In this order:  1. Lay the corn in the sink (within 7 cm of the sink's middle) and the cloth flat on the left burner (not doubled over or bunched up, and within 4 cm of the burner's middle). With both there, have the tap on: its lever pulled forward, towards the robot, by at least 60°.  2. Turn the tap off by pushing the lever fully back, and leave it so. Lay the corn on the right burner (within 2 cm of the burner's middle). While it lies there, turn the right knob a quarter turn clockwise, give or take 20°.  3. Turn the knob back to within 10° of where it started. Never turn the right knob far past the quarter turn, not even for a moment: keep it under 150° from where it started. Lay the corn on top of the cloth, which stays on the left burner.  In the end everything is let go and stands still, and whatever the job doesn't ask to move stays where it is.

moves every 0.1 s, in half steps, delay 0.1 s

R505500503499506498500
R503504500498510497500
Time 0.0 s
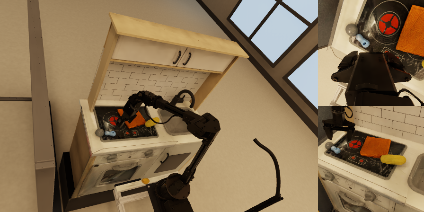C540 R538669404486599493437486423056

R520508515499536493500
R539512530500560487500
R560514544504580482500
R573516554505594481500
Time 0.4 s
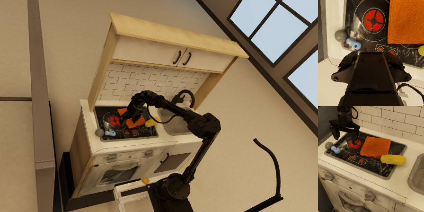C540 R545670410493600499411494455056

R579516555509598485500
R579516555510600487500
R581516551513598490500
R580514554517596492500
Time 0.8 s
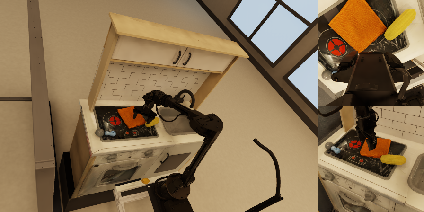C540 R562671421505599511404502527056

R572516543513582494495
R561516536512568496495
R537512522508542497495
R517510509502520499500
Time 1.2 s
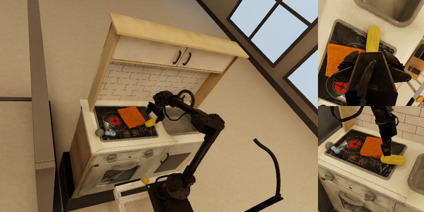C540 R574673428515598516428499569051

R504508502500508500500
R497508500
R496506498
R496506498
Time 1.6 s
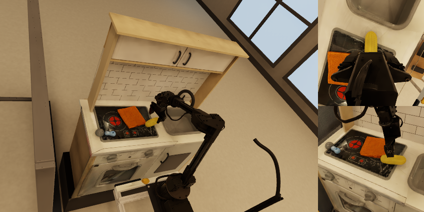C540 R575673429515597517430498572050

R496506498
R496506498
R496506498
R496504498
R497502500
hold
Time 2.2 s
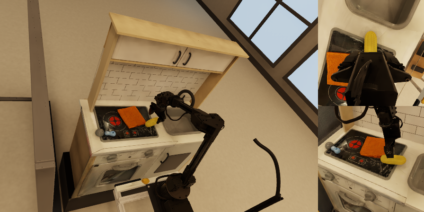C540 R575674429515597516431499572050

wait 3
R500506500
R501512502
R505532506
R508548507
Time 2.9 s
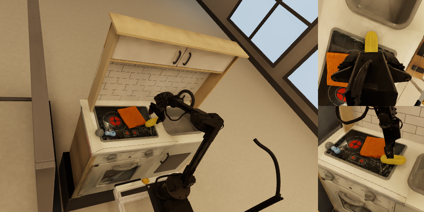C540 R575676430514597518430497572050

R510552503
R511546501
R508528501
R506512498
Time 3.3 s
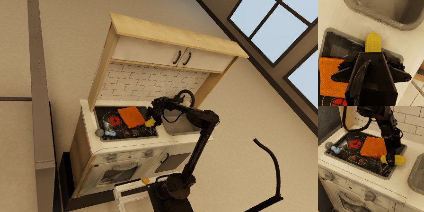C540 R576685430515598516430499572050

R504504499499502498473
R503502500499502498473
R503500500500502500485
R503502500500500500492
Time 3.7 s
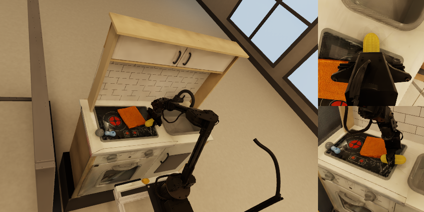C540 R576685430515598516431499572032

R503500500500500500492
R503500500500500500492
hold
hold
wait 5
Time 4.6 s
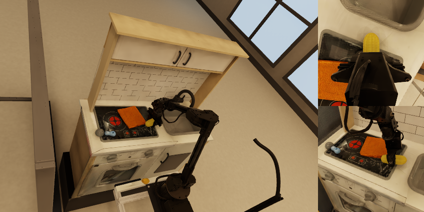C540 R577685431515598516431499572032

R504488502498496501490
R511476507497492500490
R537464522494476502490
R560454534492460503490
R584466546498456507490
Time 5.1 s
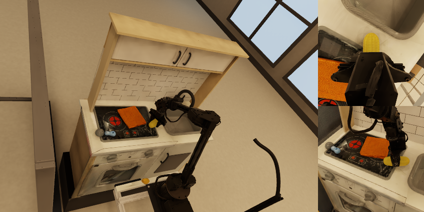C540 R581683431515598512419505559032

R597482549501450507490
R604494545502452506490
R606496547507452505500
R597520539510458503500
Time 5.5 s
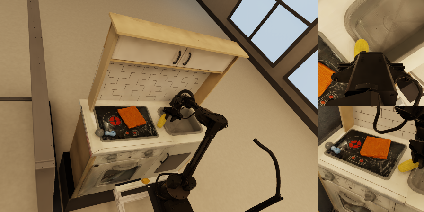C540 R600679441504599515401502513022

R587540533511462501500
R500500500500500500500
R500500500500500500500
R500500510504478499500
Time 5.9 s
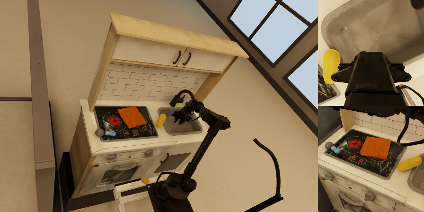C540 R609682445502598520400502498022

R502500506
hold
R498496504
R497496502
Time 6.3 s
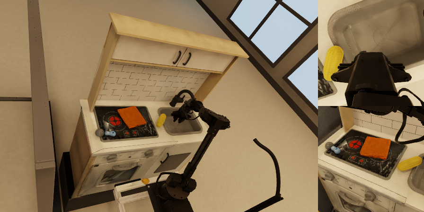C540 R609683445501598520400502495022

R490486500501504502508
R482474496501508502508
R449464484501520502511
R421450473504530502508
R402462465504524499511
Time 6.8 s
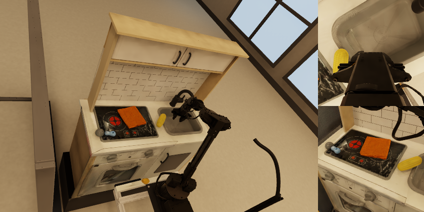C540 R605678444502598521401500513033

R397484459504522499508
R424496471503510500511
R452496484503500500508
R478496495502500499505
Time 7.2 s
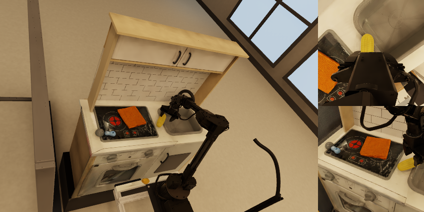C540 R589676437505598521404499528048

R490498497
R494498499
R497496500
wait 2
R498504501
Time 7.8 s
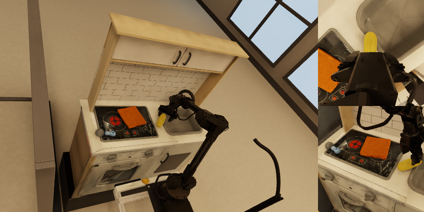C540 R589676437505598521404499528049

R500510503
R499530506
R499546506500502500500
R501554502
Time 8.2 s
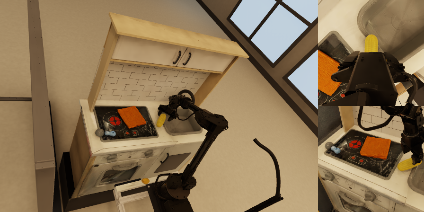C540 R588679439505597524404498529049

R501550502
R502532499
R500516497
R500506497499502498474
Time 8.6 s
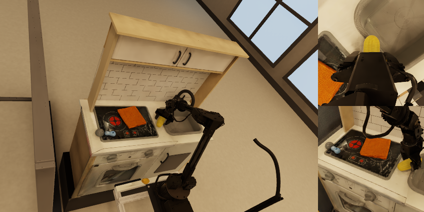C540 R588685439505597523404498529049

R500504497499502498474
R500502500500500500485
R500504500500500500492
R500504497500500500492
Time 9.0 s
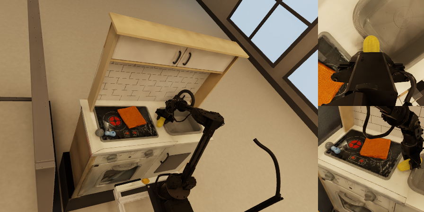C540 R589685439506597523405499530032

R499502498500500500491
hold
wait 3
R510488503497496500490
R519476505497492500490
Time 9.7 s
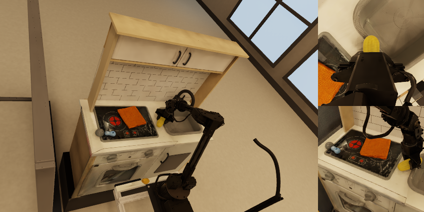C540 R589685439506597523404499529032

R556460522497480500490
R587450533498468501490
R614478545504472502490
R619516541507472502490
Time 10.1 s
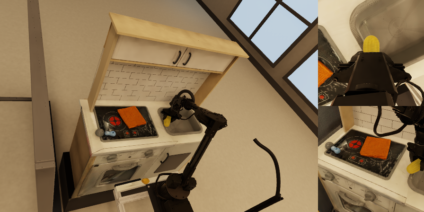C540 R600680443502598520400502502032

R587554526504484502490
R556580510501498502490
R524582504
R510582500
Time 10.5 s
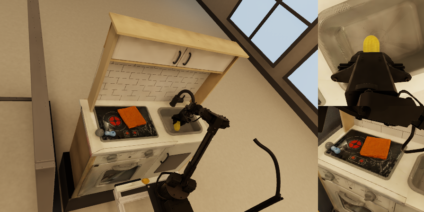C540 R613693447500597523400501495032

R502560499
R499538498
R500514503
hold
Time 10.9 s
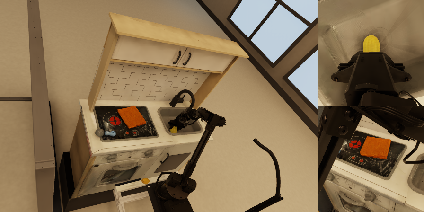C540 R613701447500597523400501495032

hold
hold
R501502502500500500514
R498502501500500500514
R500502500500500500510
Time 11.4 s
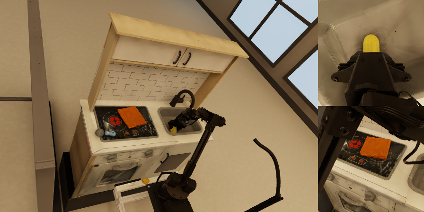C540 R613702447500598522400501494043

R500494503
R500494503
R501496502
hold
R500486500
R499476496
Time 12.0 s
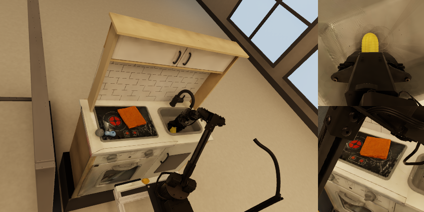C540 R613702447500597522400501495044

R500442490
R497414480
R470404478496492501500
R445406475491488502500
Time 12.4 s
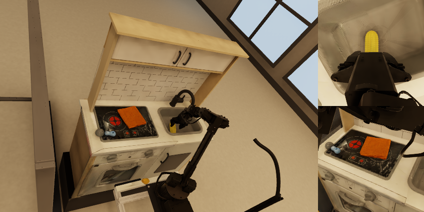C540 R612688443498598520400499494044

R407440476487478500500
R376468478486468498500
R359486476485464497496
R355496471485464497500
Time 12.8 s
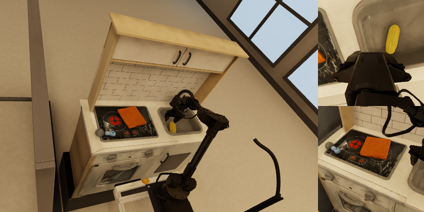C540 R591681438495600508402497479044

R356496469489464496500
R359496466491464495500
R359500460493464495500
R360500458498464494500
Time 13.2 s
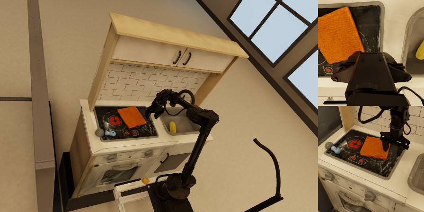C540 R568680433496600501408496461042

R371498456499466493495
R383498458502468496495
R422500469502478496500
R456500479500488497500
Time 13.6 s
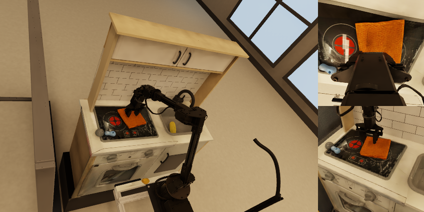C540 R543679426498600501418499442038

R481502489
R495502497
hold
hold
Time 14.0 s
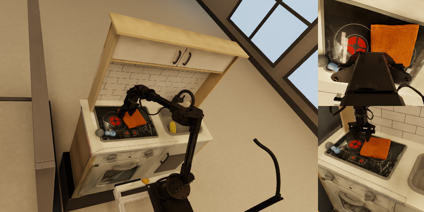C540 R541679424498600501420499440038

R501506502
R501510502
R501526502502498499500
R503540500
R503540500
R504536499
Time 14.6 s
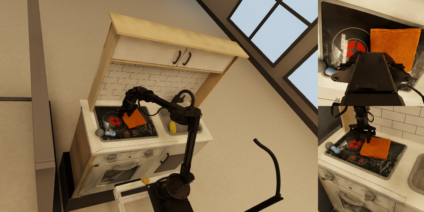C540 R540683426497600503420499440038

R505524496
R505510496
R505510496498498497463
R505510496498498497463
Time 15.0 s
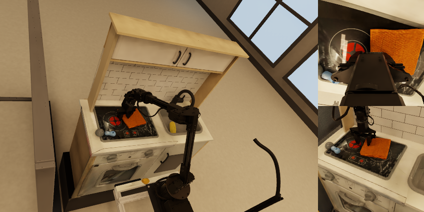C540 R540685426498600503420500440023

R502508496499500498478
R503508498499500498493
R503506498499498498493
R503506498499500498493
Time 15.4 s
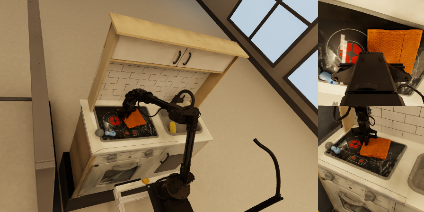C540 R541686427498600503420500441009

R503504498
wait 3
R502496499
R502488499
R493470498
R488450497500504500493
R458448492502516503493
R429454484505526503493
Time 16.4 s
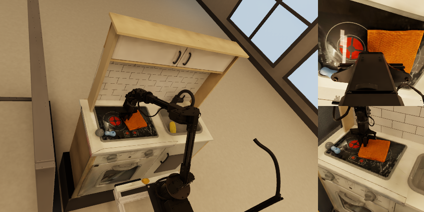C540 R541684424502600498415500447009

R410472479507526505493
R403494474507522505493
R426516477502510503493
R448524485
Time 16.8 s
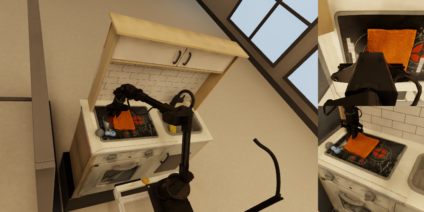C540 R526683420501600500408501462009

R471514495
R484502502
R488494504
R488492504
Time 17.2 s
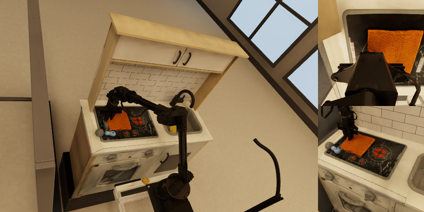C540 R524685419501600500408501461009

R490492503
R490492503
R490492503
R490492503
R493494501
R496496501
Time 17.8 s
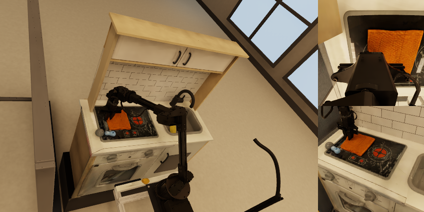C540 R523685419500600500408500461009

R496496501
R497496500
hold
hold
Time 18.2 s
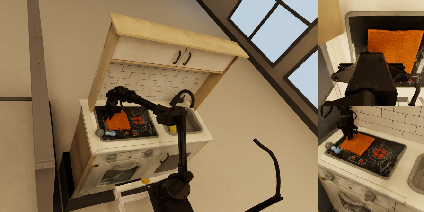C540 R523685419500600501408500461009

hold
R500498503500500500521
R500498500500500500521
R500498500500500500515
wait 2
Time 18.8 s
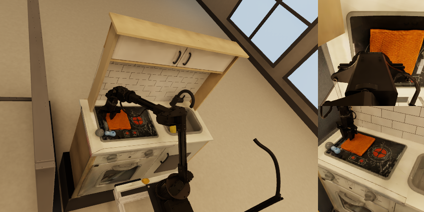C540 R522685419500600501408500461028

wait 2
R501488502
R501476502
R515462506496506498500
R530452512493512498500
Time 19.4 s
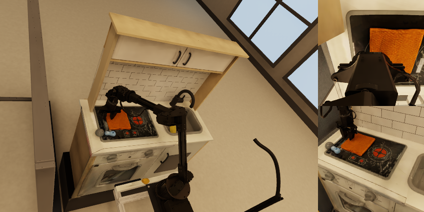C540 R523683418502600498408501461028

R565468525486526498505
R597490536478538497505
R621500544475548497505
R635506542472552497500
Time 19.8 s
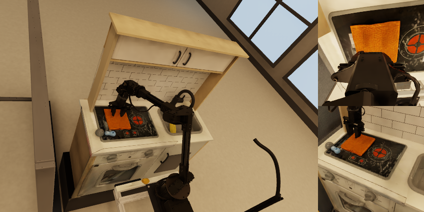C540 R534679422502599488403499476032

R634504537473554501500
R635502536474556503500
R636500530478556505505
R635502529481556505505
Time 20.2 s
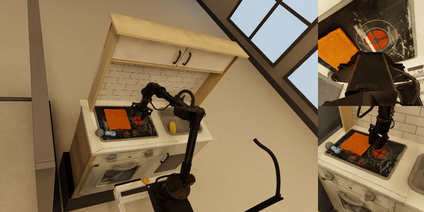C540 R562681429493595469401497515036

R637498525483558508505
R636500520487558510500
R636500518490560510500
R636500518491560512500
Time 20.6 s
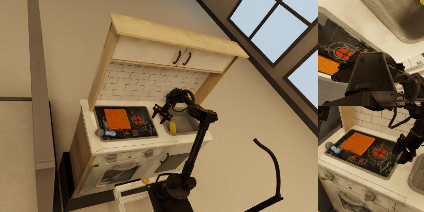C540 R587680433474591467414494550040

R637500519498560514500
R637502522506562513500
R639502531513560510506
R637500538517560509506
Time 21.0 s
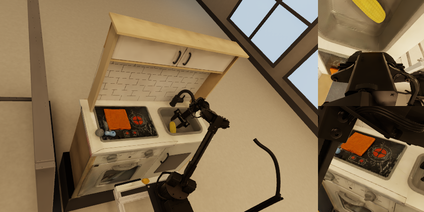C540 R608681435457587478436488576041

R631500550525556509506
R627500561532550505500
R597496579538538503500
R570490595543528499500
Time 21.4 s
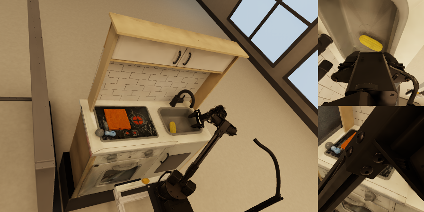C540 R633679449450585518471464589047

R517486606543510499500
R473484608540496499500
R433484599536486500506
R407478589534478498506
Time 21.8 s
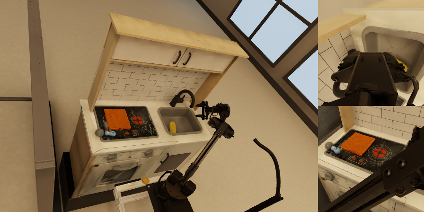C540 R635674470452576545475439576050

R414484562523480500506
R431486542516484500500
R462502522508490501500
R485514510504496499500
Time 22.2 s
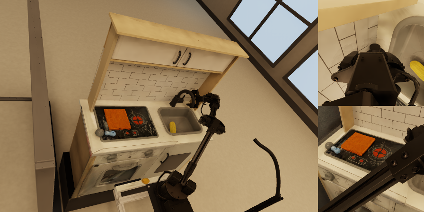C540 R622671479448570548468431565055

R495530504
R500536503
R500534500
R499528498
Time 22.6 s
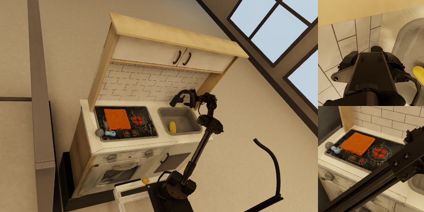C540 R620675481448569550466429562055

R499514498
R500504500
hold
R499504498
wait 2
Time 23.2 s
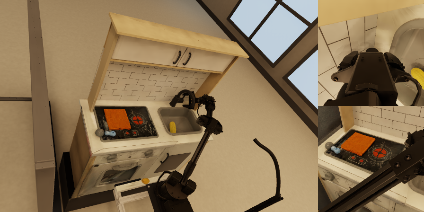C540 R620677481448569550467430563055

hold
hold
R502502493
R506500488
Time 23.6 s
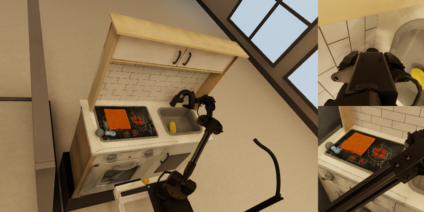C540 R620677481448569550467429562055

R512500473502494503500
R520504461505488509500
R525512457506486513500
R529520459506484513500
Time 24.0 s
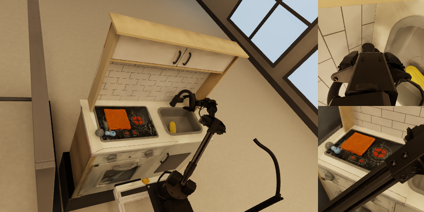C540 R621678475440564548464425555055

R526528469506484513500
R523538477506486513500
R519542488503492510500
R512544493499496506500
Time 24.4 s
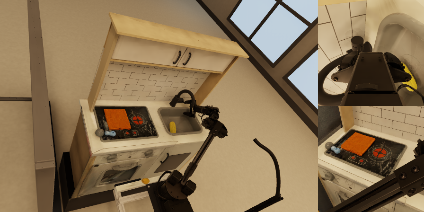C540 R623684471429555543466419548055

R509532495
R506522498
R504516499
R504512499
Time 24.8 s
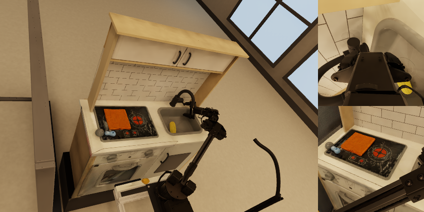C540 R624684472428554543466418545055

R497484515
R486458531
R481468530497500500492
R480474526502500499492
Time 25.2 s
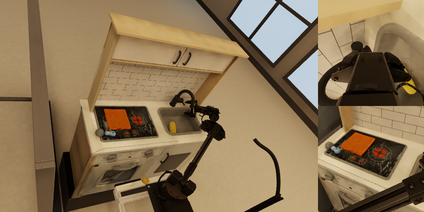C540 R625680475429554545469418548053

R472490519500498500492
R471502512
R482502506
R490500503
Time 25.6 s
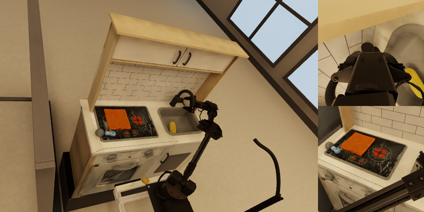C540 R620679478428554544468418548046

R497498502
hold
hold
R500494500
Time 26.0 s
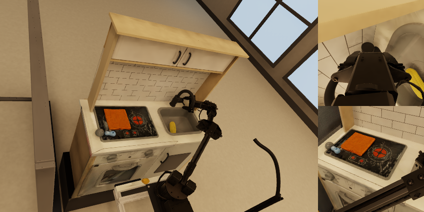C540 R620679478428554544468418548046

R500490500
R502482499499500498493
R502478496499500498493
R499474498498506494493
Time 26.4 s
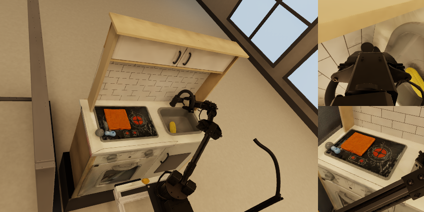C540 R621678478429555544468419549040

R500468503495512491495
R496468508495514491494
R493468513497512490500
R489472519497512490494
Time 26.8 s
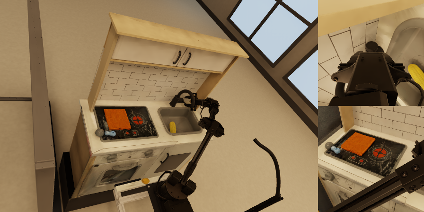C540 R621674478437562547468424557034

R483476521497512490495
R481484525497510490494
R479486529498508491500
R477494523501504494494
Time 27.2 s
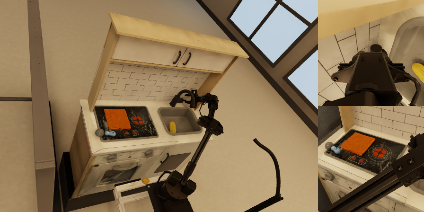C540 R621672482446568549469429564027

R481502518502502499495
R485502510
R487502506
R487502503
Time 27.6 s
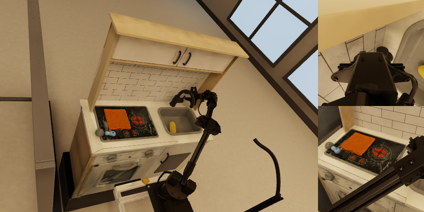C540 R620671484447568551469429563023

R487500503
R488502504
R490502503
R488502501
R490502500
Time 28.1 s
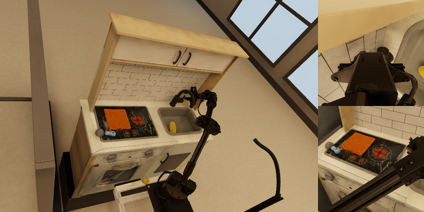C540 R620671484448568551469429563023

R493500501
R496496501
R496496501
R496500501
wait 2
R503492495
R509484493
R535470483505494481504
R559462471507492464500
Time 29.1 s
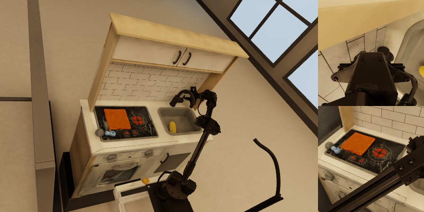C540 R619671484448569550466430563024

R591462451504488451506
R615472435501486440500
R615496417492488451506
R616514401485492461500
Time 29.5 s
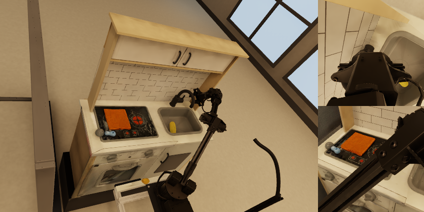C540 R630667472471587541431451554031

R591534393480482465506
R564546391477470467500
R507544408481458469506
R460538427486446470500
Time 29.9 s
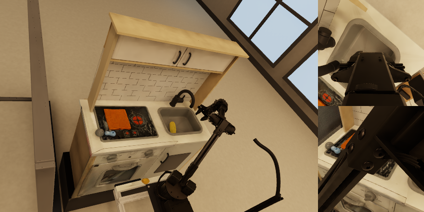C540 R640677455485596523413476544036

R423534454499446473506
R396534480507448477500
R399538485508456481506
R410542486510466487500
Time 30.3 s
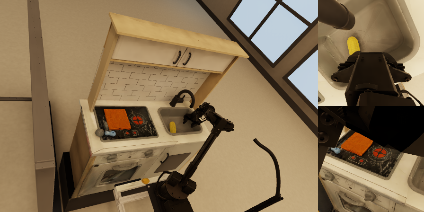C540 R621687447497598520400496506044

R449528487505480491506
R479514489501490494500
hold
R512498499
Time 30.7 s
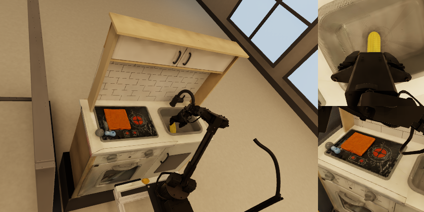C540 R611692445498598521400500494049

R518496501
R520498500
R514498499
R509498498
R507498499
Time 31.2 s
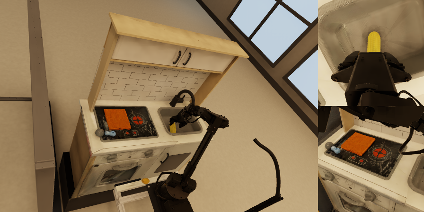C540 R611691445499598522400500494049

hold
hold
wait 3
R501506502
R501514502
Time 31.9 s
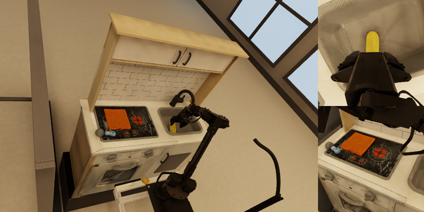C540 R612691445499597522400500494049

R499532506
R501550507
R501554504
R499548506
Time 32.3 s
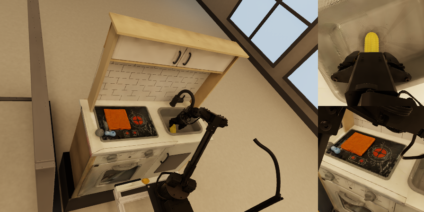C540 R612699445500598522400501494049

R500530503
R500512503
R498504504501498502474
R499500506501498502474
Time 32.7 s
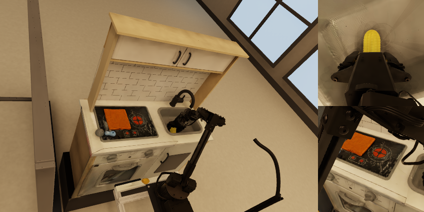C540 R612702445500598521400501493039

R501502504501500502485
R500502503500502500491
R498500504500502500491
R500502503500500500491
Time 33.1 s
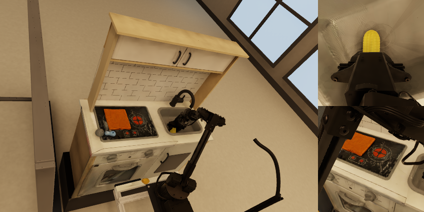C540 R612702446499598521400501492032

hold
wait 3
R499488498
R498476501
R492442499
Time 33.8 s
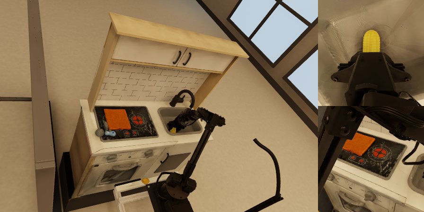C540 R612702445499598520400500493032

R482408499501498502490
R445392492502492499490
R412396485500488497490
R377428477500480497490
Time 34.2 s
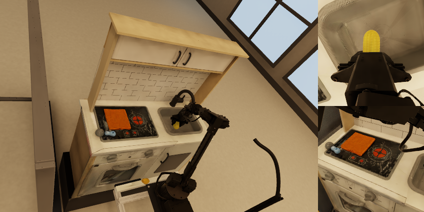C540 R608687444499598518400499495032

R361460469500476497490
R357484457499474498490
R356494453502474499490
R363500452506474501490
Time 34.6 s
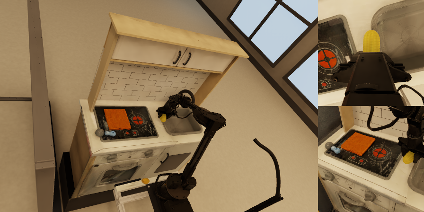C540 R580679438497598517402500483032

R368504451507474502490
R401520461506480501490
R432532472504484502490
R467528480500490500490
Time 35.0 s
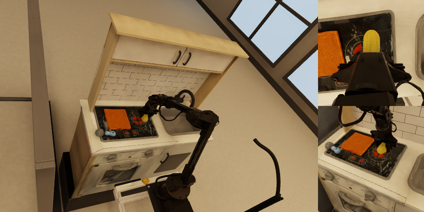C540 R561681432493597522404500471032

R490522487
R498510494
R500504497
R503502498
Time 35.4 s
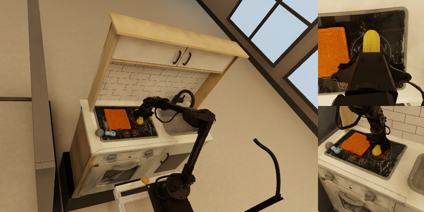C540 R558684431493597521405500468032

hold
R502502496
hold
hold
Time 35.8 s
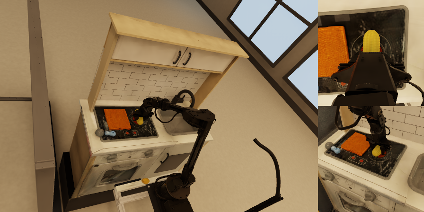C540 R559685430493597521405500468032

hold
hold
R500500500500500500518
R500500500500502500518
R500500500500500500512
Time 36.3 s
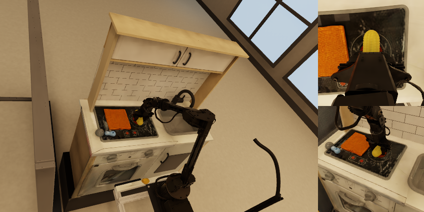C540 R559685430493598521405500469047

hold
hold
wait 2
R501484489
R504466476500500503500
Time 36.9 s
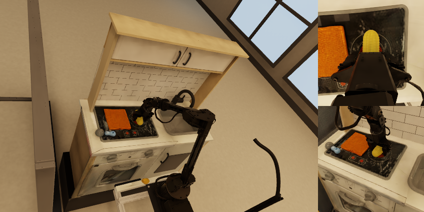C540 R559685430493598521405500469048

R514434433497502510500
R521408397494502515500
R520420380498500520500
R519444378501502524500
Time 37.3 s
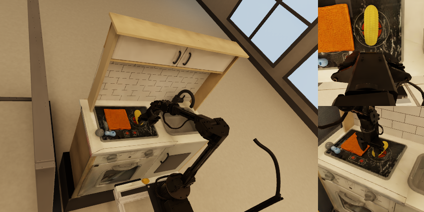C540 R564672412486597517404491472048

R517482370500500526500
R514504375502500529500
R512544396509504524505
R511574420516508520505
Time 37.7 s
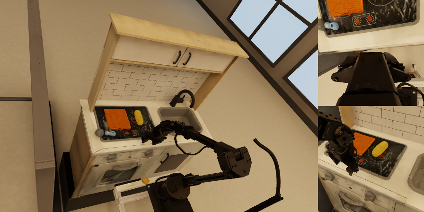C540 R567673390471594518406476474049

R521588453519506498500
R530590484523506477500
R534584498525498460500
R544580501524492446500
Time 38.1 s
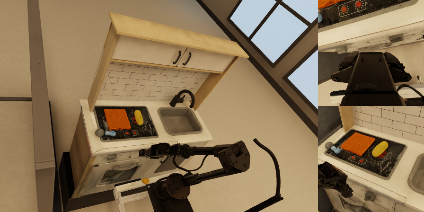C540 R572690385478588543404488476052

R546566507529488437500
R544556511531478430500
R532540515536470429500
R522526521538468432500
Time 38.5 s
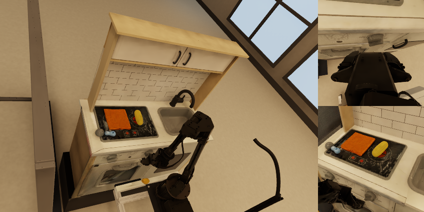C540 R582699389513575565412539473052

R506516513525474455500
R500514503511484476500
R498506501504492489500
R497504500
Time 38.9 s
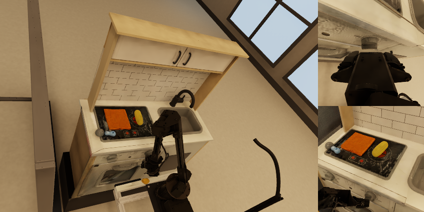C540 R582701391518562576426560469052

hold
hold
R497504505
R499506508
R502512519
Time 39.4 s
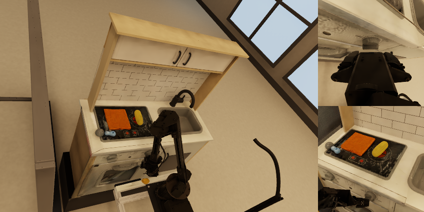C540 R582702391518562577427560469052

R502516529
R508518532
R512516529
R511510517
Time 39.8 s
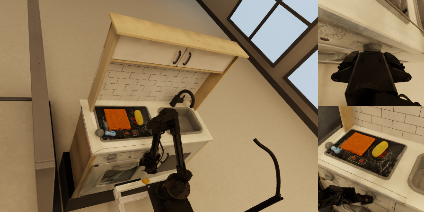C540 R581705397517562577427560467052

R509504508
R502502503500500500476
R501502502500500500476
R501500502500500500486
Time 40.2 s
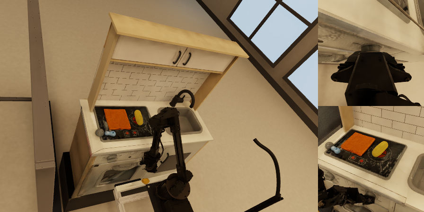C540 R582705397518562576427561468039

R501500502501500502490
R501500502500500500490
R502500503500502500490
R501500502498502504490
R501500502496500508490
R500502500490500526490
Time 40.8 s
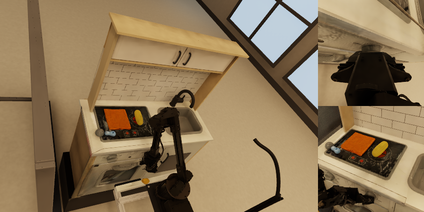C540 R582705397516563576426558467039

R502502499483502539490
R504502499479504547490
R506502501476506554490
R507500499473506557490
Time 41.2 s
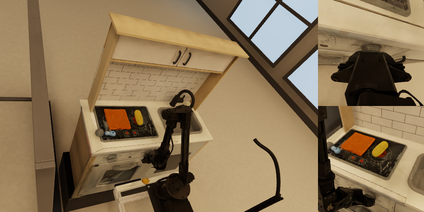C540 R582705398497572569413532462039

R510500500472508558490
R508500501472508558490
R507500499473508557490
R504500499473508557490
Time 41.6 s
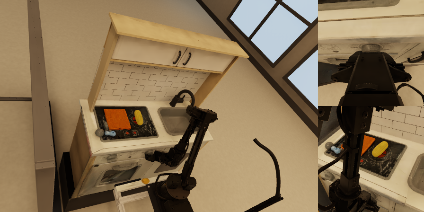C540 R583705398462575554410482461039

R502500499472506558490
R500500500473504559490
R499500498473504559490
R497500500475504555490
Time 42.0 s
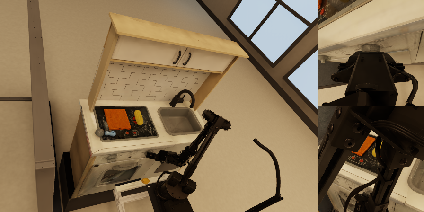C540 R583706398433562542426441468039

R494500499477502549490
R494500499485502532490
R493500498489502519490
R492498499495500509490
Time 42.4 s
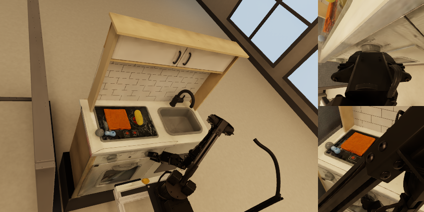C540 R583706398421548537442423475039

R492498499497498505490
R492498499
R492498499
R492498499
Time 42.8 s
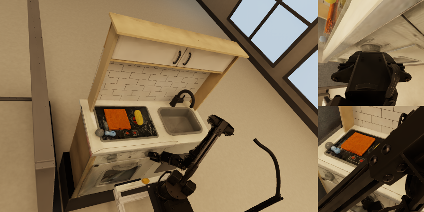C540 R583706398420548537442422475039

R492498499
R492498499
R492498499
R492500499499500498490
R492498499502500496490
R493500498508498478490
R494502499515498460490
R492500496519494450490
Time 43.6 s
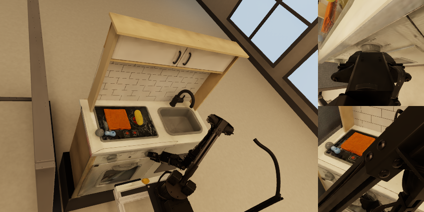C540 R583706398428555542432433471039

R491500495521494446490
R491500495520496444490
R492500493520496444490
R491500495520494444490
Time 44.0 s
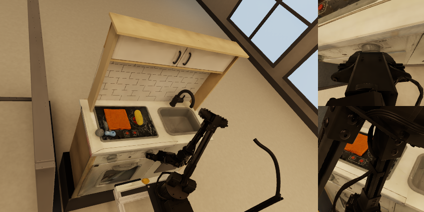C540 R583705398456572553411473462039

R488500494520492444490
R488500494520492444490
R488502494520494444490
R488502497521494443490
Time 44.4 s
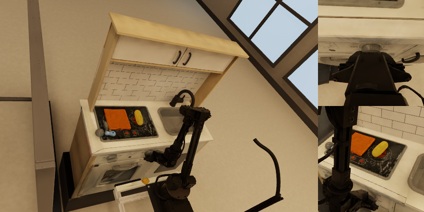C540 R582705397486575564409516461039

R488502497523492441490
R489502499519492447490
R492502499517494451490
R493502501512496467490
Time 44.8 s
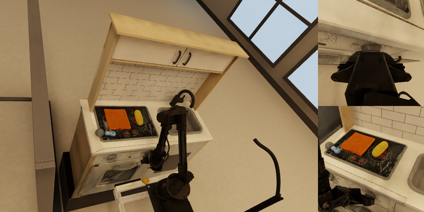C540 R582705397513565575423554467039

R493502501506494482490
R498502501502498493490
R497500502
hold
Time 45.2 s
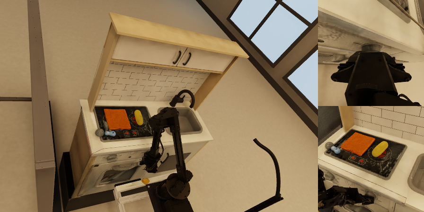C540 R582705397517562577427560468039

hold
R500502503500498497518
R500502503500500497518
R500502500500500500513
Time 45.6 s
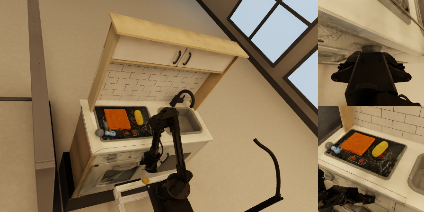C540 R581705398518561577428561468048

hold
hold
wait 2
R498494491498502501500
R499490483497502502500
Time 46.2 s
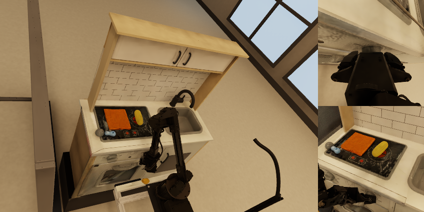C540 R582705398519561577428562469055

R491482459483510521500
R485474436470518539500
R465464443463520557500
R454464457459522571500
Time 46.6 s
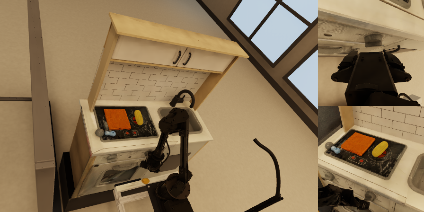C540 R580702387512580559413537468055

R451452473463522570500
R460442481467520562500
R459428489472512555500
R467420493475506545500
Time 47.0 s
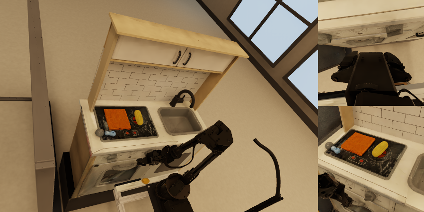C540 R571694379479593531405488471055

R471404515482502529500
R477396536488496514500
R481404573496496498500
R488418598499500486500
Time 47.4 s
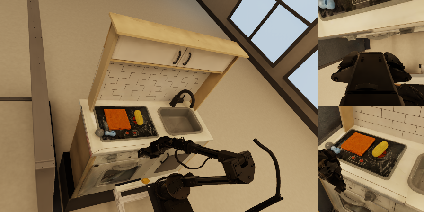C540 R566676384468594516408474470055

R488454617500502480496
R487488622499502476500
R484518619499504476500
R482532619501504479500
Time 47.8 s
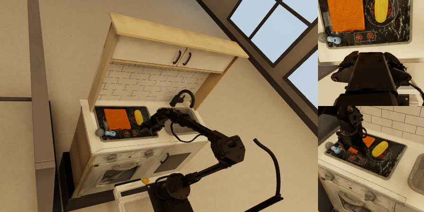C540 R563668405481596518406487470052

R482536606501502482500
R484538596502502483500
R490528561501502489500
R495518529
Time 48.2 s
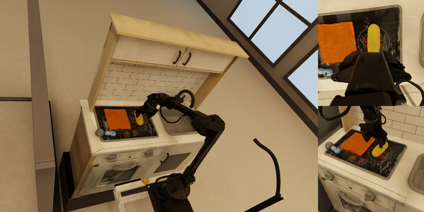C540 R558674427493597522404499471052

R500508510
R502502506
hold
R503498500
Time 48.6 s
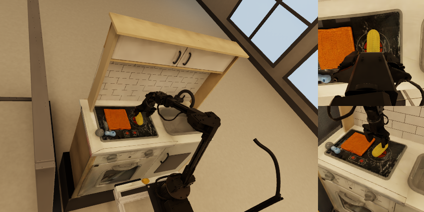C540 R558675429493598521404499471052

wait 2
R501504502
R501510504
R502530509
R500548513500504500500
R501548512
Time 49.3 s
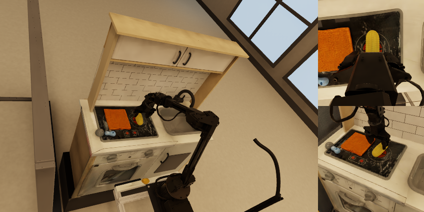C540 R558680430494598521404500472052

R502542509
R502526506
R504512502
R500502503502500499471
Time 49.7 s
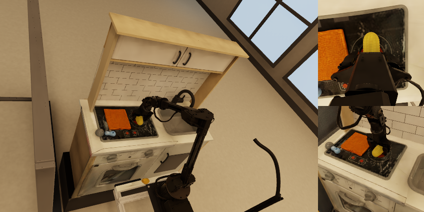C540 R558685431494598520404500473052

R498500501502500499471
R498500501500500500483
R498500501501500502491
R498500501501500502491
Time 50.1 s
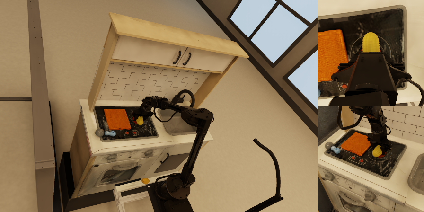C540 R559685431495598520404501473033

R500500500500500500491
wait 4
R489488496500496500490
R481476492500494500490
R446462476500482500490
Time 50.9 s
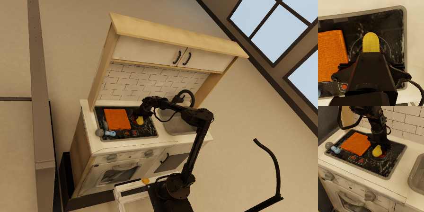C540 R559685431495598520404501473033

R413450464500472500490
R392466453501464502490
R390488447504462502490
R424516458503474500490
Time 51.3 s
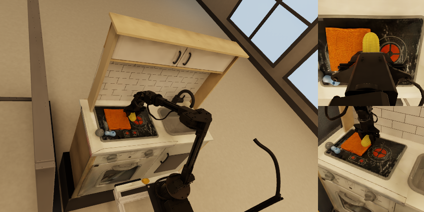C540 R542678425491598520410500456033

R453530473500484500490
R479530486497492500490
R495524494
R500512497
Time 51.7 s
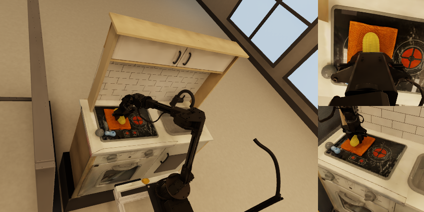C540 R535682421489598519414500449033

R500504497
hold
hold
R499502498502498499518
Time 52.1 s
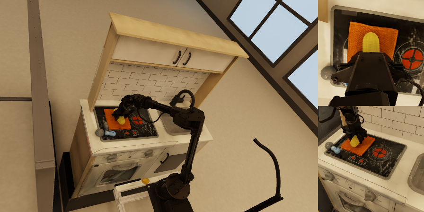C540 R535683421489598519414500449033

R500502500500500500518
R499500498500500500512
hold
hold
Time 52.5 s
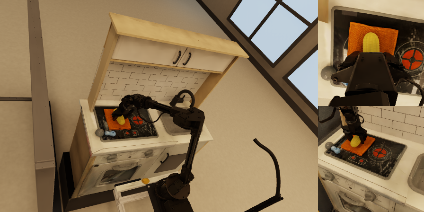C540 R535683421489598519414500449048

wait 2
R500490500
R502484499
R504456489
R508430481
R512424470
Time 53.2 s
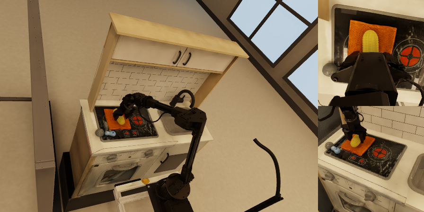C540 R536676420490598518414501449048

R518434455
R519450447
R516460446
R512474463
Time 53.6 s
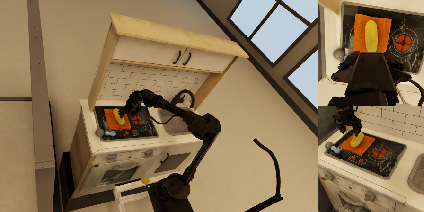C540 R540666411489597519414500449048

R507486477
R504494489
R502498493
R502498496
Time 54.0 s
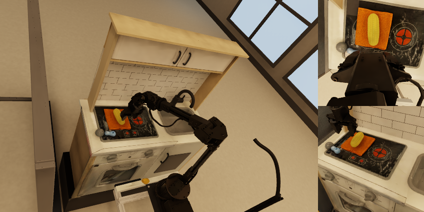C540 R540664409488597520414500449048

R503498498
R503500498
hold
R502500496
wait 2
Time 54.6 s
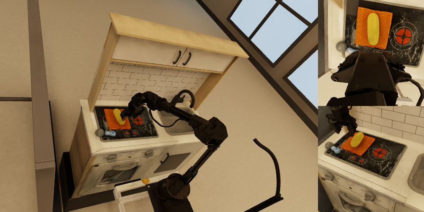C540 R541664409488597520414500449048

hold
hold
hold
hold
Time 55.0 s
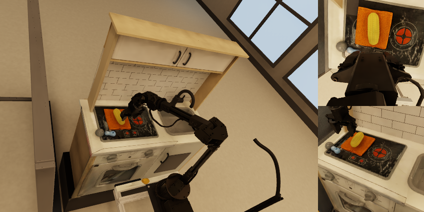C540 R541664408488597520414500449048

hold
hold
hold
hold
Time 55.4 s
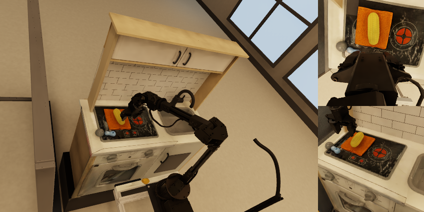C540 R541664408488597520414500449048

hold
hold
hold
hold
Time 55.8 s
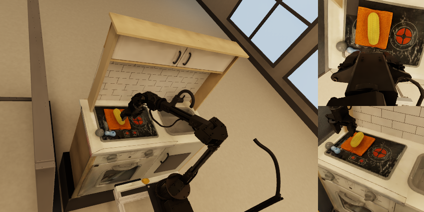C540 R541664408488597520414500449048

done
